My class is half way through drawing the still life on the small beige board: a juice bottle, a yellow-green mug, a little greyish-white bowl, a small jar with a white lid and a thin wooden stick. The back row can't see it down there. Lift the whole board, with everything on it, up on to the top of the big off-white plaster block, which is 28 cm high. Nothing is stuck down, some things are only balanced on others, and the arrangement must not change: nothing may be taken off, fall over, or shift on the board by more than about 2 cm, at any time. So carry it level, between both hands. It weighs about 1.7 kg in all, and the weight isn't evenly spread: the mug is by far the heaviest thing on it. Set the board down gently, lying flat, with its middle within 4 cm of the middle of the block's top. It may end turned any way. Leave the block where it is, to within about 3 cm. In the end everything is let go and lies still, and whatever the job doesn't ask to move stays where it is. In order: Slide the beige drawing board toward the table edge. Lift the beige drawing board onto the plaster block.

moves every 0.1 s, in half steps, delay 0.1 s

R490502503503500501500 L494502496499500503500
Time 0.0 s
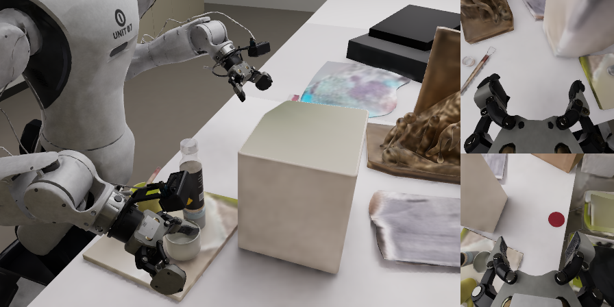C533 R486633370583554487486498401121e357613394 L523635537562560450440495420120e406619576

R481506506508498504500 L491506492498502507500
R461514517515496508492 L479512481494504514492
R444518520520496510492 L472516473492504521492
R434524523523496512487 L469520470492504521486
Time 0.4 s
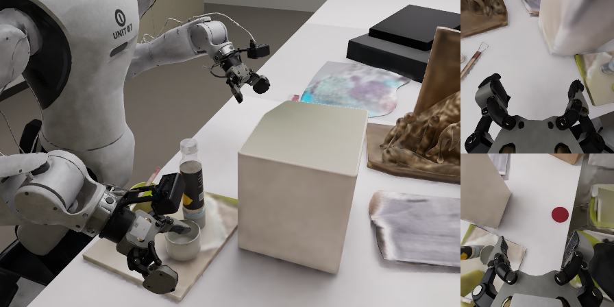C533 R480634372582557493488505401116e354612395 L519637534556563447440487421116e407619577

R432526524523496512491 L471520467492506520491
R432526524520496510494 L468522466492506521495e509490529
R458516514511498507500 L481514481496504514500e507486535
R459518517513498508491 L477518482498504513491
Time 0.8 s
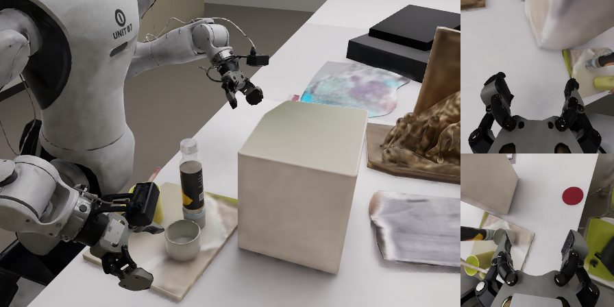C533 R468639377577564504490519402105e346610400 L514641528545567441440474424105e409618579

R445520526520496508492 L470524472494504519491
R437526527520498510495 L466526467492504521494e511488526
R437528527523498512491 L468526466492504521491e516486535
R438528530523496512491 L464530466495508523492
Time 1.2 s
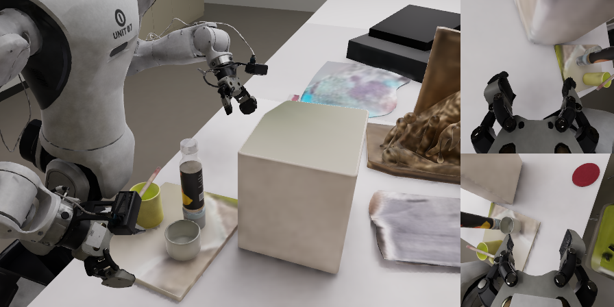C533 R458643382573567515491531405096e341609404 L508645522535569437442463427095e410617583

R443528525520496510494 L466528467494506521494
R443530527523496512491 L470526466492504521490e519492521
R442534529523496513491 L466530460491506524491e524490528
R449530525521498512495 L469530470494506521495
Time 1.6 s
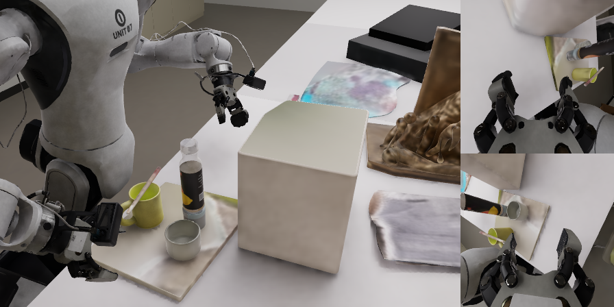C533 R446649388567569528491545411084e336606407 L501650514521570432446450432084e413616586

R450530527523498512491 L471528467492504521491
R445534532525496511491e479470492 L466530460491506524492e526498510
R454530527520496510494e481466485 L472526465494506519494e529494518
R453534530519494515491 L473532469494506521491
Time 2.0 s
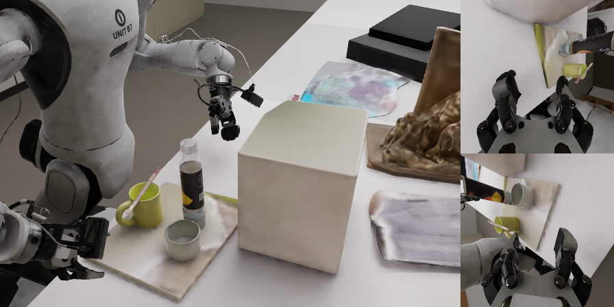C533 R436654394561568541489558419073e333603408 L494656507507568427453438437074e418616588

R450536535526494515492 L468534460492506526492
R461530527520496510495 L474528466494504521495e526502502
R463532529520496510490e494470475 L474528464492504520490e528500503
R458536539525496513491e499466465 L468538460492506526491
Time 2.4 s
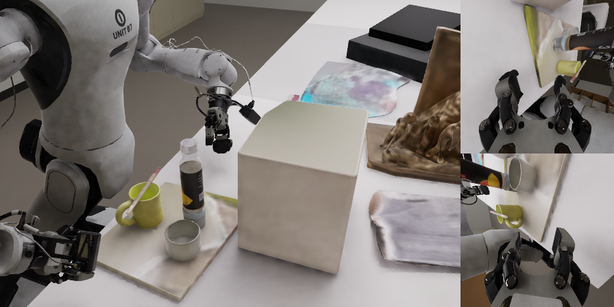C533 R429660400554565553487569429063e331599406 L488662500494564424461428443064e422617588

R461534529519496515495 L475530468494504521494
R469530527518496511491 L481524468495504516491
R473528528520494508491 L479526469493504517492e530504495
R475528527518496509494e513484468 L479526469493504517495e531502498
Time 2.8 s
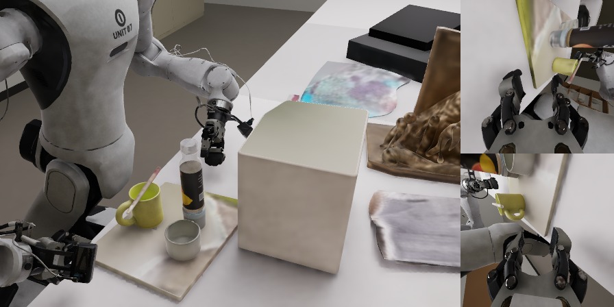C533 R422667406548560564483578439051e332595401 L482668493483558421470420448052e426619585

R485520518511498507500e512478465 L484522482497504511500
R482518516511496509494 L488516483497504511493
R486514515513496506494 L490514482495502512493
R491512511510498505500 L493512485497502509495e521500500
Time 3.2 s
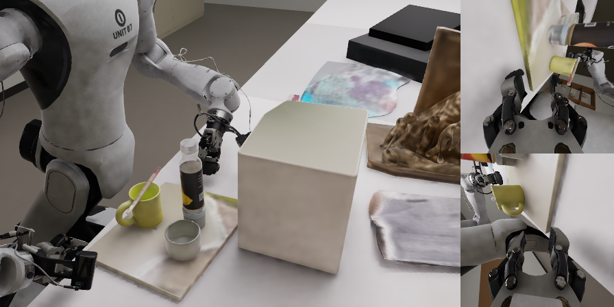C533 R418671410543556571481582447045e334593396 L479672488475554420477416451046e431619584

R494510508508498504500e512490477 L492510488496502508500e523496505
R494508508506498504500e513486475 L496510493498502507500
R492508507506498504500 L496508493
R494508506505500503500 L496506493499502504500
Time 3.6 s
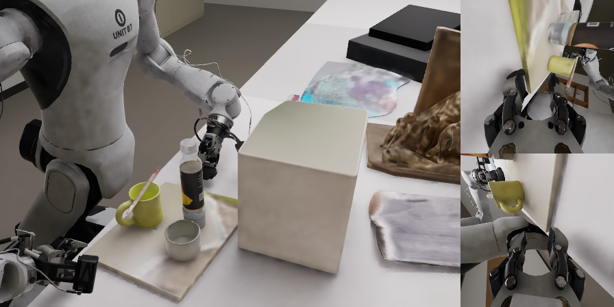C533 R417673412541553574479584451043e337592393 L477674486471551419481414453043e434620583

R496508506505498503500 L495508491497502505500
R496506506505498503500e513492481 L495506491497502505500e518496503
R499504503e509488482 L498504494e515494508
R496502501 L501504502
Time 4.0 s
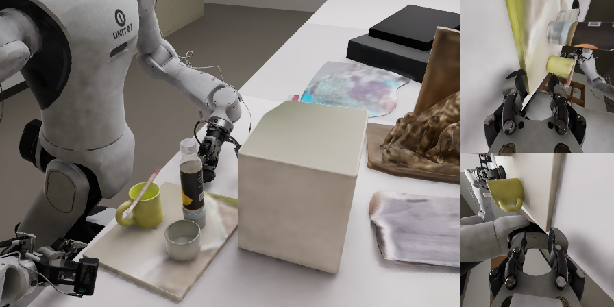C533 R416674413540551576478586453043e338592391 L476675484469548418484412455043e435620583

hold
hold
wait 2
R504508507 L498510494
R507516515 L496520489
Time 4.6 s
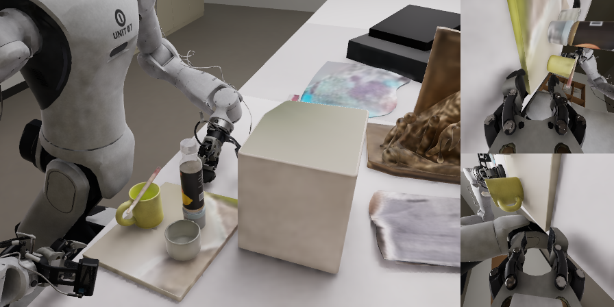C533 R416674413539552576478586454043e339592390 L476676485468549418484413454043e436620583

R511524522 L492526482
R512528524 L491528480
R511520520 L492520482
R509512514 L494510483
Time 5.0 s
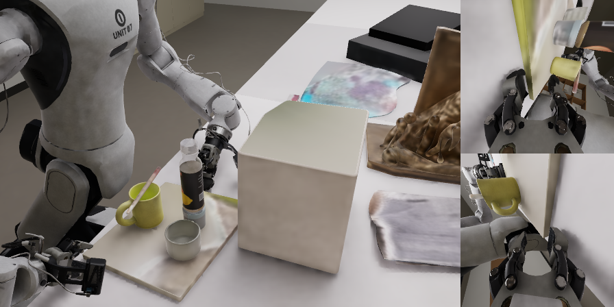C533 R418679417539552576478586453043e340596392 L475681482468549419484413454043e437621580

R508504510 L498502486
R506500511 L496500489
R504496511 L497496490
R500496513 L494492489
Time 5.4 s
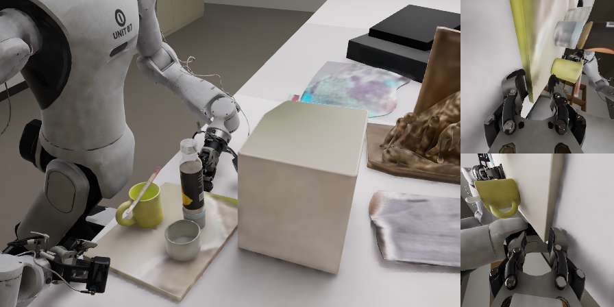C533 R419679419539552576478586453043e340597392 L475682480469549419484413454043e437622579

R495494516 L492490494
R492492520 L489490497
R489492525504502499500 L485490501
R490494526 L484492503498504501500
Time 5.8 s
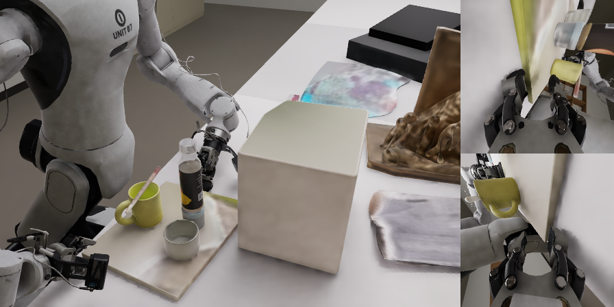C533 R418679421539552576477585453043e338596393 L474681480469550419483413453043e436621580

R486496530502504499500 L483492506498506501500e504492513
R486496528 L482494508497506503500e505492515
R484494528 L480496509499506503500
R484496528502502499500 L479496507
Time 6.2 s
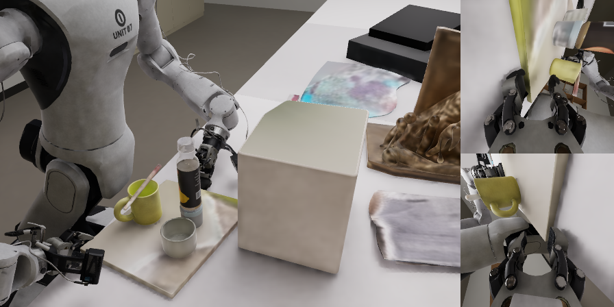C533 R415679424541552575476585454043e335594395 L473681482468549419483413454043e436620582

R484496528 L480496509498506501500
R482496529502504499500 L480498509498506501500
R484496528 L480498511
R485496530 L480498511499504503500
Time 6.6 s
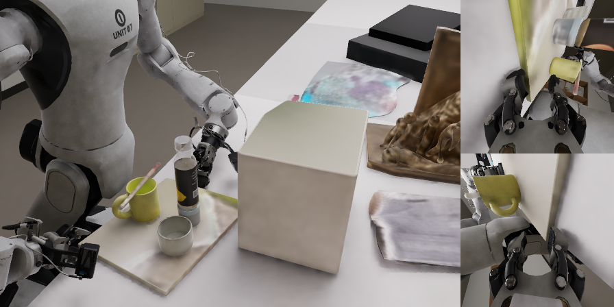C533 R413678428543553573475585454043e332592398 L471680484466549420481413455043e436619584

R484496528504502499500 L480498511499506503500
R484496528 L480500511501506502500
R484496528502504499500 L482500510
R486496528 L481500512501504502500e505490515
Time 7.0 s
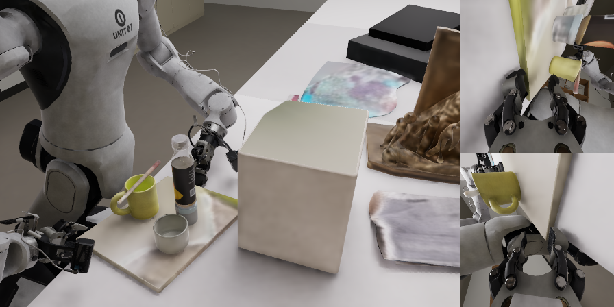C533 R410678432545552573474585455043e329591401 L469680487464549421480413455043e436618586

R484496528 L481500512499506503500e506490517
R485496526502502499500 L483500512498506501500
R483496526 L485498511
R483498526502504499500 L483500512501504502500
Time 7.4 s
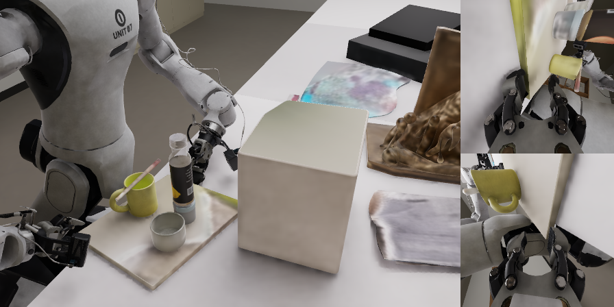C533 R407678436546552572473586455043e327589404 L467680489462549421480413456043e436617588

R487498523 L486500509
R488498521 L488498508
R490498514 L489498506
R492498509 L493500504500504500500
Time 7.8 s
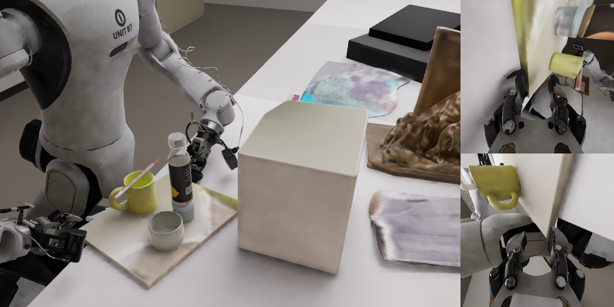C533 R404678439548551571473586456043e325588407 L465680491461549422479413456043e436616589

R492500501 L499500509e511492509
R489500493 L504500513e513490513
R489506487 L507504517
R488510483 L509504516
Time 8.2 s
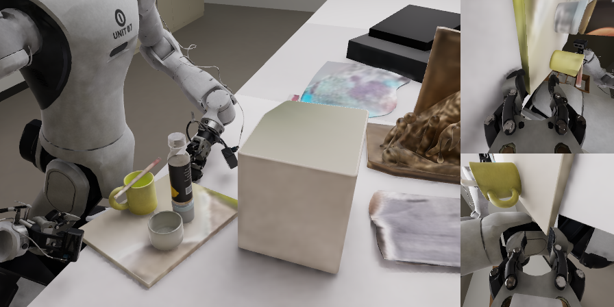C533 R403678439548551572473586457043e324587407 L465680493459549423479413456043e437615591

R492518488 L506502513
R496522493 L508502510
R499516496 L504502505
R499514498 L504502505
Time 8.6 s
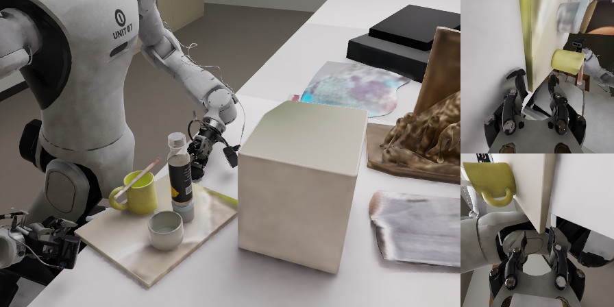C533 R402681437548551572473586457043e325589406 L466680495459549423479413456043e438614592

R498514501 L503500503
R499514503 L504500505e509492508
R501514502 L504500505e511492507
R501514502 L501502504
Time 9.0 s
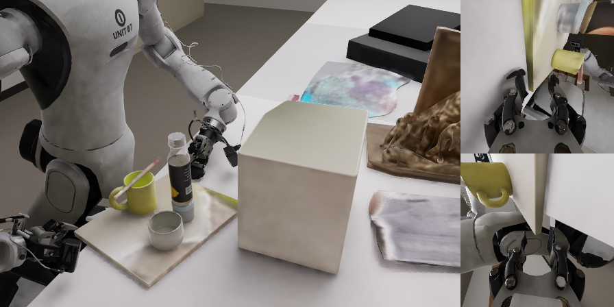C533 R401683437548551572473586457043e326591406 L467680496459549423479413456043e438613592

R500514500 L501502502
R500510500
R500506500
hold
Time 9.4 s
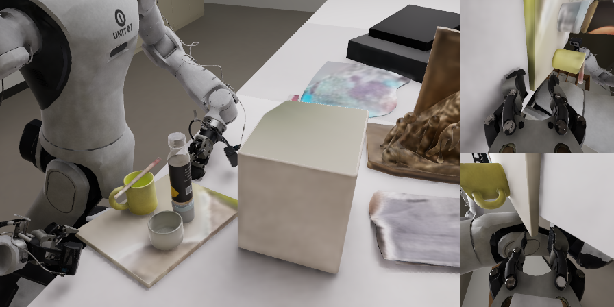C533 R402685436548551572473586457043e327592407 L467681496459549423479413456043e439613593

hold
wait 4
R504500505500504500500 L502500499
R509500510 L503500497
R516498516500506500500 L506502494
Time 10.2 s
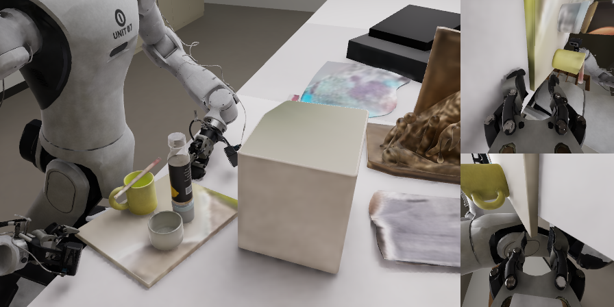C533 R402686437548551571472586457043e326593408 L467681496460549423479413456043e439613592

R521498519500508500500 L508502491501502502500
R519498519500508500500 L510502491
R513498515500506500500 L513500487501502502500
R507498508502504499490 L513502487501504502495
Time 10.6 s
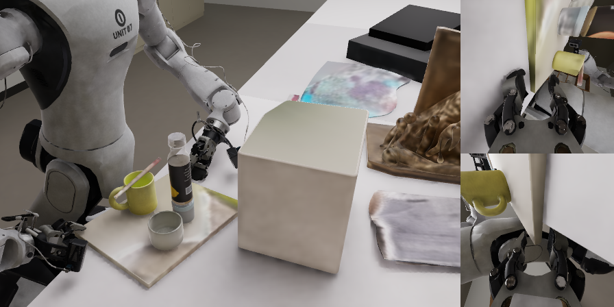C533 R405686440552552568470586458043e326594410 L469681495458549423479413456043e441614591

R503498503502502499490 L514502485501504502495
R502498499500500500486 L514502485501504502495e530500488
R502498499500500500491 L514502485e532498490
R500498500500500500482 L515504489503504501500
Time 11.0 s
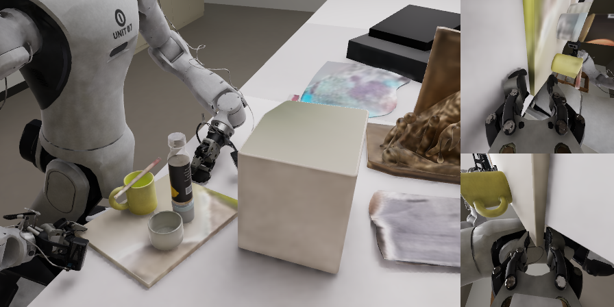C533 R406686441553551568470586459028e325594411 L472681492456548425479413456037e446615588

R500500500500500500485 L513504489
R500498500501500502474 L513502487
R500496500503500501474 L510502491501502502500
R500490500503500503474 L506502492e523496495
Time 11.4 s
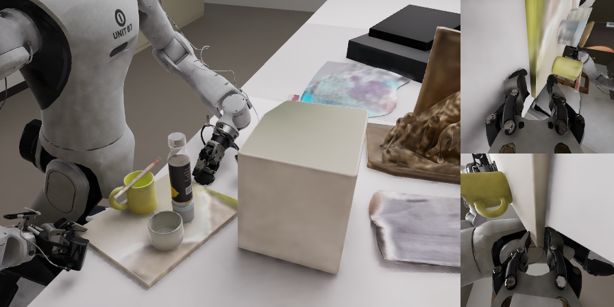C533 R406685441552551568469586459026e325594411 L474682491454549426479413456036e450615585

R500486500506500504490 L504502492501502502500e522492497
R500484500508500504490 L503506501503502501495
R502486499508500504490 L500504500503500501495
R501490502
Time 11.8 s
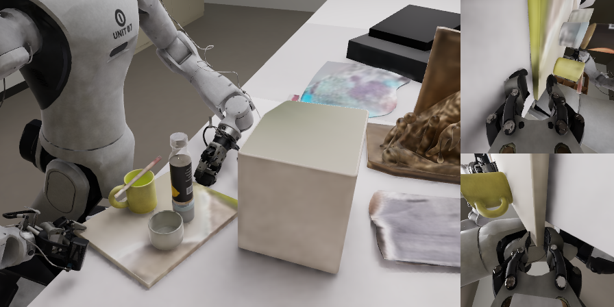C533 R406683441551550570467587462026e326593409 L475683490453549427479413455034e453615584

R501488502503500503490
R501486502505500503490 L499500498e513492502
R503490501 Le514492504
R501492502 L499502503
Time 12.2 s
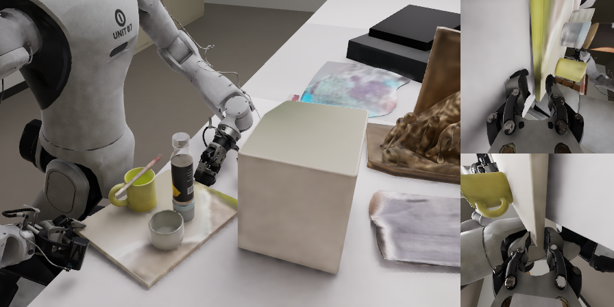C533 R406682441550549571465587464026e326592408 L475683490453549427480413455032e453614585

R501492502
R501492502
R501494502
R501496502
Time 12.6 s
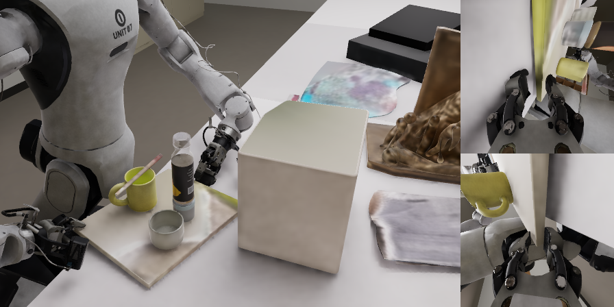C533 R406681440550549571465587464025e326591408 L475683490453549427480413455032e454614585

R501496502
R501496502
hold
hold
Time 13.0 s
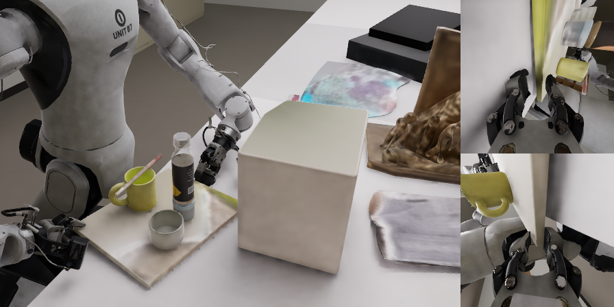C533 R406681441550549571465587465025e326591408 L475683490453549427479413455032e454614585

hold
L498502494
L494506487
L488506481
L484506478
L484504478
L482502478
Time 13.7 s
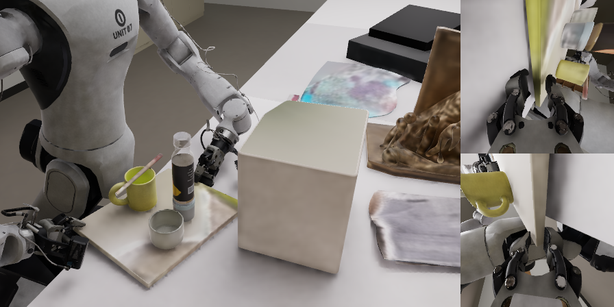C533 R406681441550549572465587465025e326591408 L473684486453549427479413455031e454615584

L489502487
L492504494
L495504497
L495506497501500502488
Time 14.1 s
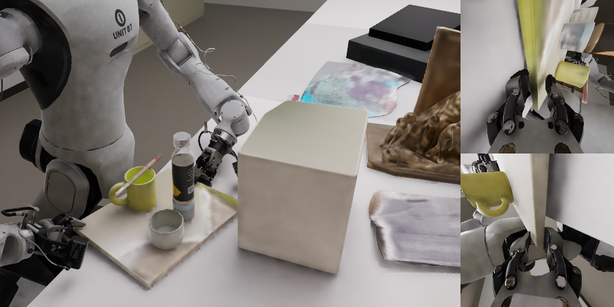C533 R406681441550549572465587465025e326591408 L472684484453549427479413455031e453615583

L496508499501500502488
L495504497501502502482
L495502497501502502483
L495502497501500502476
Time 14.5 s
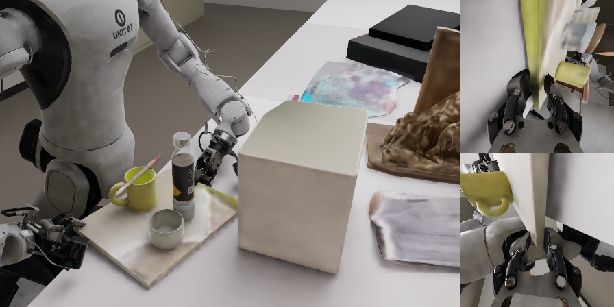C533 R406681441550549572465587465025e326591408 L472684484453549427480413455026e454616582

R500502500 L493502498500500500476
R500502500497500499490 L493500498499500498476
R501502502495500497490 L493498498
R501500502492500496490 L494496500497502497490
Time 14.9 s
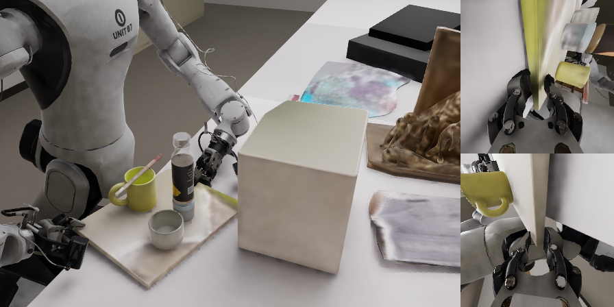C533 R406681441550549571465587464025e325591408 L472684484453549427479413455026e453616583

R503500501494500494490 L494492500495502497490
R502498499494500494490 L496490499495502497490
R504496499494500494490 L495486497494502496490
R503494497494500494490 L496484495
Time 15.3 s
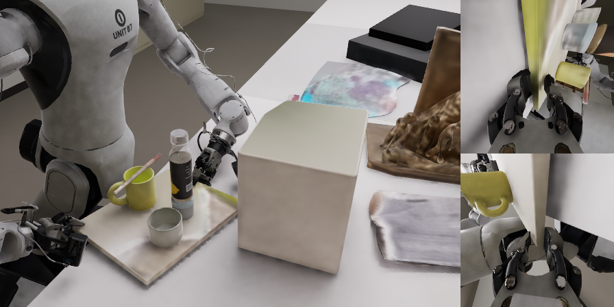C533 R405681441551551569467586461025e324590410 L472684485454549426477413456026e453615584

R503494497494500496490 L498482494
R505494496 L498484494
R506494498 L498486494
R503498497 L496488495
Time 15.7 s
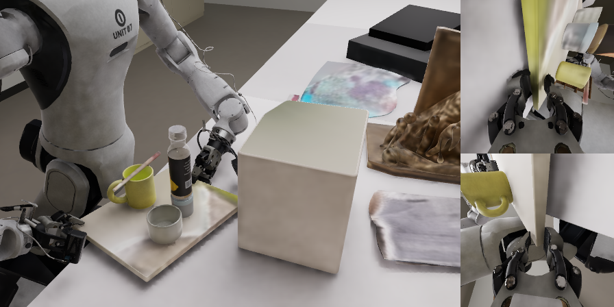C533 R405680441552551569469586459025e324589410 L472683485455549426476413457026e452615585

L496488493
R503500497 L496490493
R503500497 L496490493
R503500497 L498490492
L498490492
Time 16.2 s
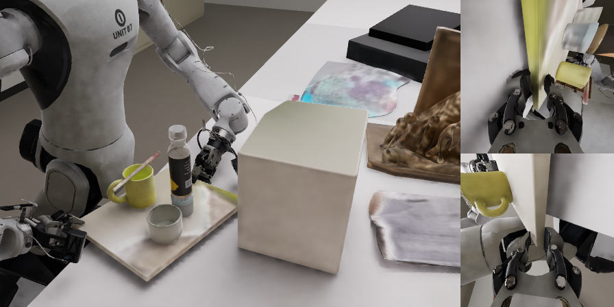C533 R405680441552551568469586459026e323589410 L472682485455550426476413457026e452615585

L496490493
L496492495
L496494495
L496496495
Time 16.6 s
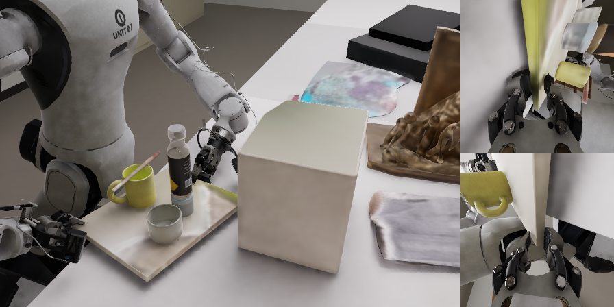C533 R406680441552552568469586458026e323589410 L472682485455549426476413457025e452615585

L497496497
L497496497
L497496497
L496496495
L496496495
L497496497
L497496497
L496496495
R504492501 L496488495
R506484498 L496480495498498501490
R511472494502498499490 L496470493
R512464492502496499490 L495462491498496501490
R517458488499494498490 L498456492498494501490
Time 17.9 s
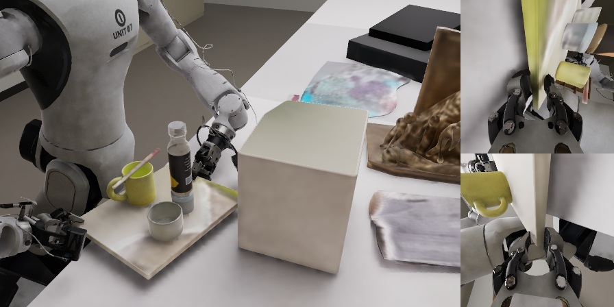C533 R406676440551552569469585458026e323587409 L472678484456550425477413456025e452613587

R519456488499492498490 L498454492498492501490
R520448483501490497490 L498448492496492501490
R522442482502490499490 L495440491496492501490
R522436482502490499490 L497434490497492499490
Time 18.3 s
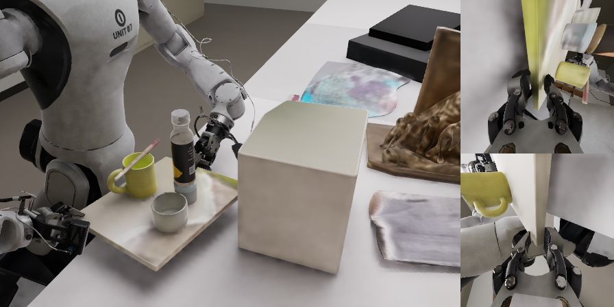C533 R410668436547552571472585456026e324583404 L473669484460550423479413455025e450611592

R524432482501488497490 L497430490497492499490
R524428482501488497490 L497426490496492499490
R524424484501488497490 L496424493496492499490e483490518
R522422484501490497490e499496498 L496422493498492501490e482490516
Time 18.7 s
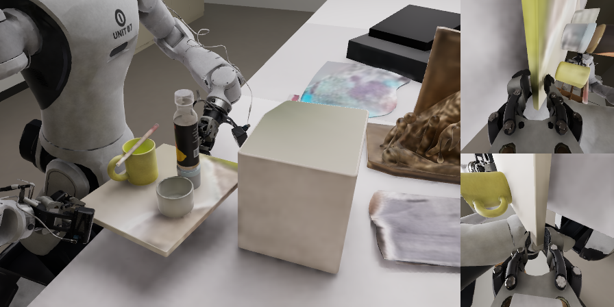C533 R414655431542552574475585455026e325579399 L474656483466550420482413453025e449607597

R522422484501490497490e500500500 L496420493498494501490
R523422486501490497490 L497420490496494499490
R524424488499490498490 L498422492496494499490
R518426492499492498490 L496424493497496499490
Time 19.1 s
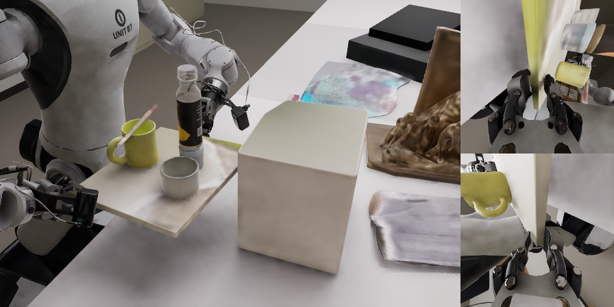C533 R418640427538552577477585453026e325577398 L475642483471550418486413452025e447604600

R515430493501494497490 L494426494497498499490
R510436499 L494434494
R507438502 L494438494
R504440505501498497490 L492440494e503502497
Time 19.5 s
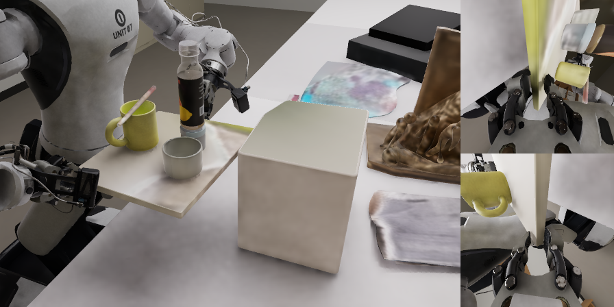C533 R420627425535552578479585452026e326576398 L475629482474550417487413452025e448602602

R504442505e496486501 L492440496e503504497
R502446506e497484499 L492442496
R502448508 L491444497
R502456508 L492452496
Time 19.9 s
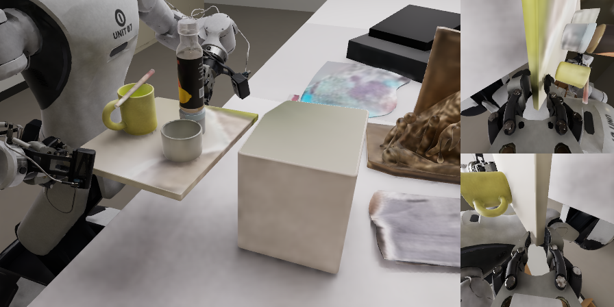C533 R420617424536552578479585452026e325575399 L475619482474550417487413452025e450602601

R506462506 L496458495497502499490
R513472506 L501468497
R518478509 L506474498
R524480509 L514480498
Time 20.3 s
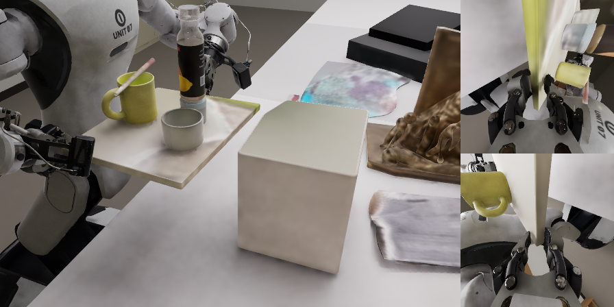C533 R422611424535552577479585452026e325575398 L477613482475550417487413452025e452601600

R530482509 L518482498
R537484509 L525484498
R540486508 L529486499
R549490507501496497490 L535490499496502501490
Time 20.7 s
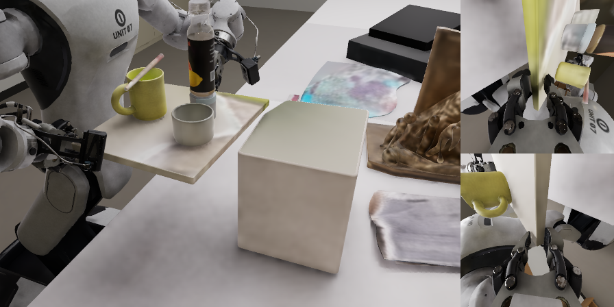C533 R428609425536552577479585452026e329574392 L483611483475550417486413452025e456601599

R553492508 L540492500
R556494511 L544494500
R560494510 L549494501
R562494509 L551494500
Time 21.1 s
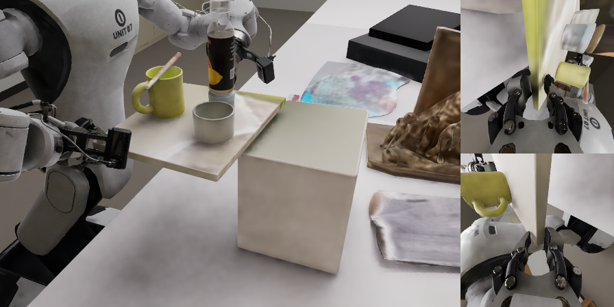C533 R439609426535552577480585452026e339573382 L493610484476550417487413452025e461600597

R562494509 L550492499498502501490
R561494507 L550492499
R563494507 L550494499
R563494507502496499490 L552494498
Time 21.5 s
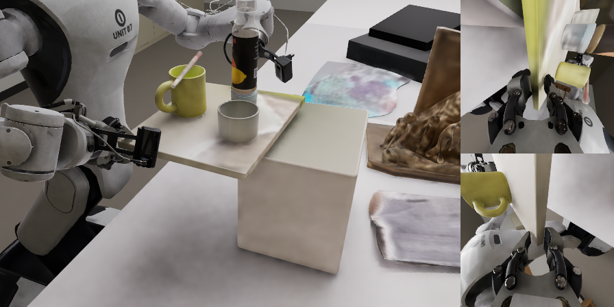C533 R451609426535552578480585452026e351569373 L505610485476550417487413452025e467599594

R565494506 L552492498496502499490e534480487
R563494507 L552492498e534476489
R564494509 L552492500
R564494509 L552492500
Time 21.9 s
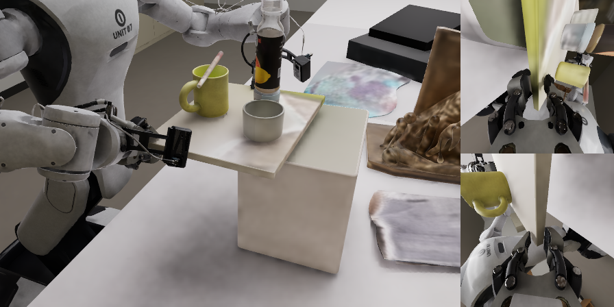C533 R463609427534552578480585452026e365564367 L517611486477549416487413452025e473595590

R565494506 L554492497
R565494506501498497490 L554492497498500501490e535476478
R567494506 L554490497e536470480
R568492508 L556490499
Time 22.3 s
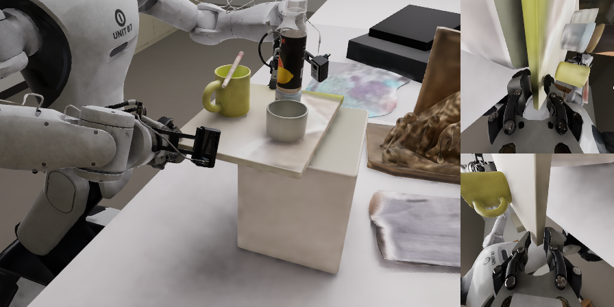C533 R476610428533552579480585452026e379560365 L529611487477550416488413452025e480593586

R568490508501498496490 L558490496
R565492506e569476505 L553490495
R561490507e566476508 L549490497e531470473
R554490506 L544490494e529468478
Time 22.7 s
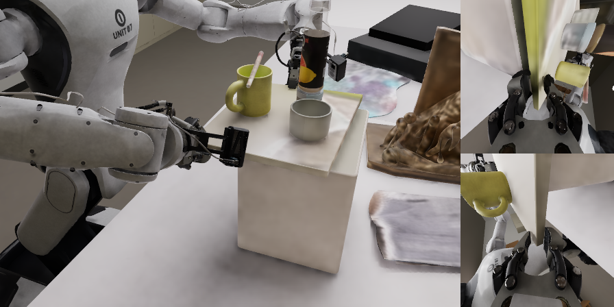C533 R487610429533551579481586452026e392556365 L540611488477550416488413452025e486589580

R550492505 L541490495497500499490
R544494505 L534494493
R540494506 L530494495
R533494504 L523494493
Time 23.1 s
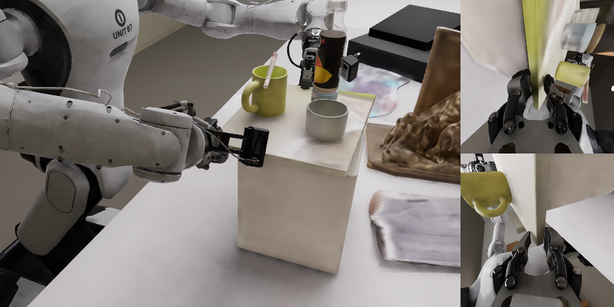C533 R496611429533552579482586452026e401555367 L548612489477550416488413452025e490584575

R528496503501498497490 L518494492e517474486
R522498503e526488508 L512498492e513476494
R517500507e521488508 L507500496
R512500505 L503504495
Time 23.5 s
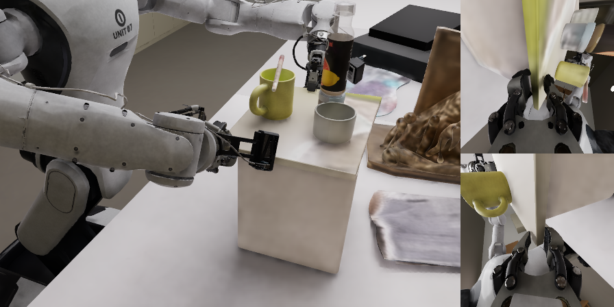C533 R499613429532552579482586452026e406554368 L552614489477550416488413452024e493581573

R509500503 L501506491
R508498504 L499502492
R507498502 L498502494e506486500
R507498502500500500490 L500502494e506482500
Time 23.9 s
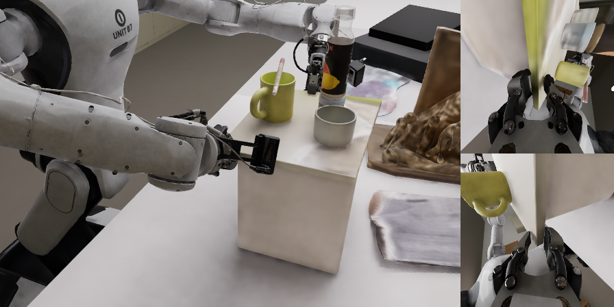C533 R499615429532552579482586452026e407554368 L552616489477549416488413452024e493581572

R508498504 L501500496
R508500504 L499502498
R507502502e512488505 L499504498501502502490
R504502501e513488506 L499504498
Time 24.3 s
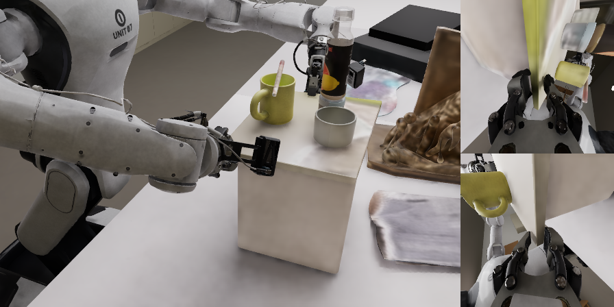C533 R500615429532551579482586452026e407554368 L552617489477549416488413453024e493580573

R504504499 L499504496
R504504499500500500514 L499504496500500500514
R504504499 L499504496e503490501
R502504499 L499504496e503490501
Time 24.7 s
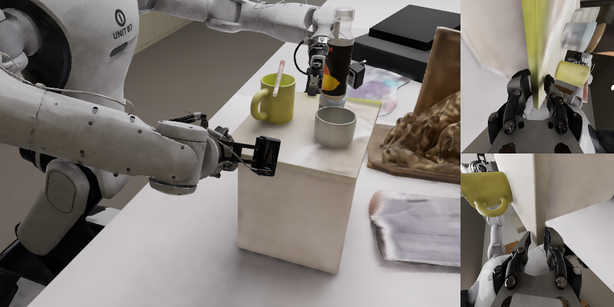C533 R500615429533550580483586453031e408553369 L552617488476548416488412454030e494579572

R501506496499500503491 L507508508504498501492
R501506496499500503489 L510506511502496499490
R501506496499500503493 L506504506500498500493
R501502496 L503502503
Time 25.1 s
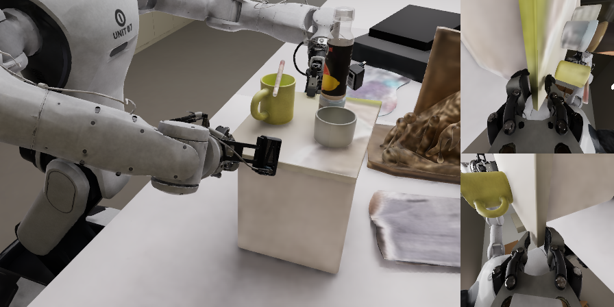C533 R500615430532551580482586452028e409553369 L552617488476548416487412453028e494579572

R499502498 L503502503
hold
hold
hold
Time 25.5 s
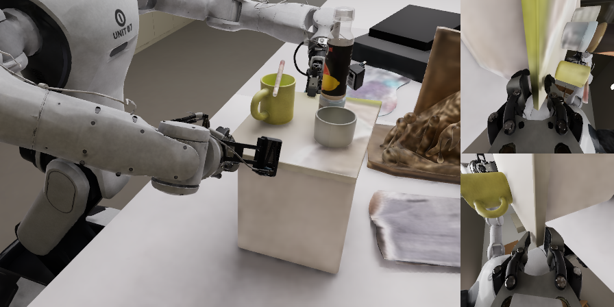C533 R500616429532551580482586452028e409553369 L552617488476548416488412453027e494578572

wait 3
R499502496500500500510 L501502504500498500511
R498502492500500500510 L502502506500498500511
R494502483499502498516 L504502518501500502517
R491500473499504498511 L506498525500500500511
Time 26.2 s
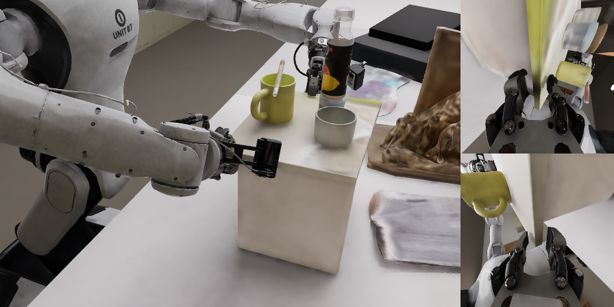C533 R500616428532551580482586452038e408553369 L552618490476549416488413453039e493578573

R482494464500508500511 L508494537500492500511
R477490461499510498506 L504490545500488500506
R472486465499512498506 L496490546500486500506e474484563
R471486476499514498500 L489488537500488500500e474480561
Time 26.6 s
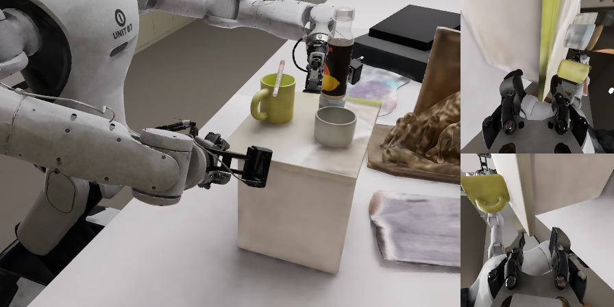C533 R496616421536552578479586453051e401553367 L554617497482548414491412452052e491578579

R475486483501512497500 L485494532502492499500
R479486486502508499500 L487492523500492500500
R489490491 L492496513
R491492492499504498500 L493494511500496500500
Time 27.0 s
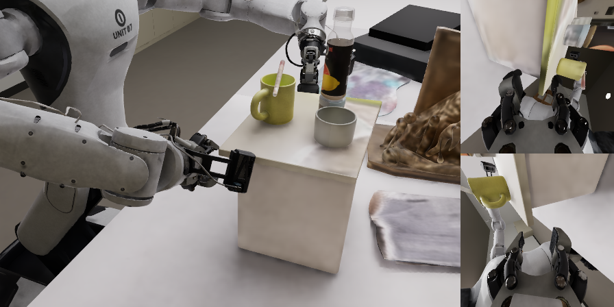C533 R491614418542551575475586455053e392554365 L552615503488549414494413452054e487575589

R489494493499506498500 L492494509
R489492493499506498500 L494494513500496500500
R490492495499504498500 L493494511498494501500
R492492494499504498500 L493492511
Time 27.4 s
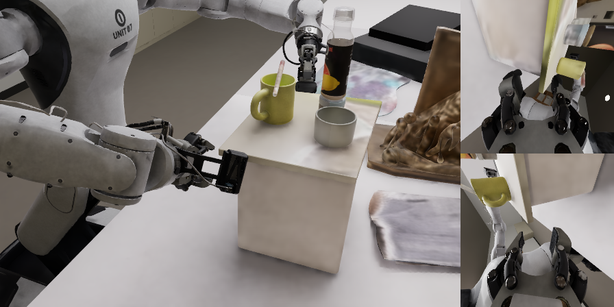C533 R489613417544551573474586456053e388554365 L551615505490549413496413451054e485574592

R492492494499506498500 L493494511500496500500
R492492496 L494494506
R496494499 L495496504
hold
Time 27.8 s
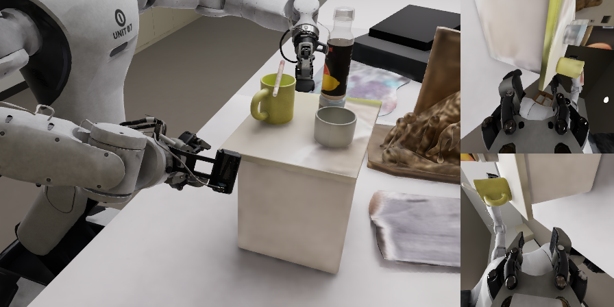C533 R487612416547551572473586456053e384555365 L550614507493549413497413451054e482573595

hold
hold
hold
hold
hold
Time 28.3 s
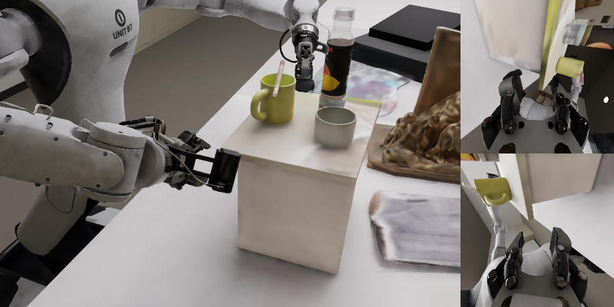C533 R487612416547551572473586456053e384555365 L550614507493548413497413452054e482573595

hold
hold
hold
hold
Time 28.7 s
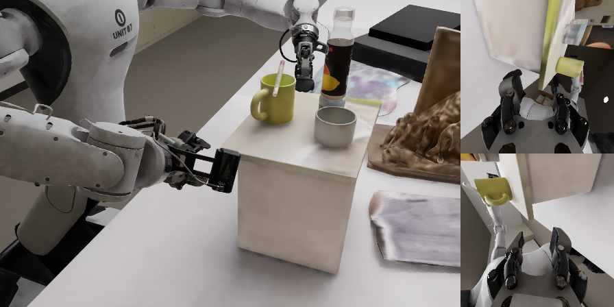C533 R487612416547551572473586456053e384555365 L550614507493548413497413452054e482573595

hold
hold
hold
hold
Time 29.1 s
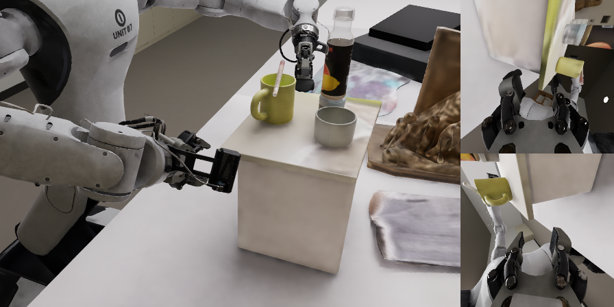C533 R487612416547551572473586456053e384555365 L550614507493548413497413452054e482573595

done
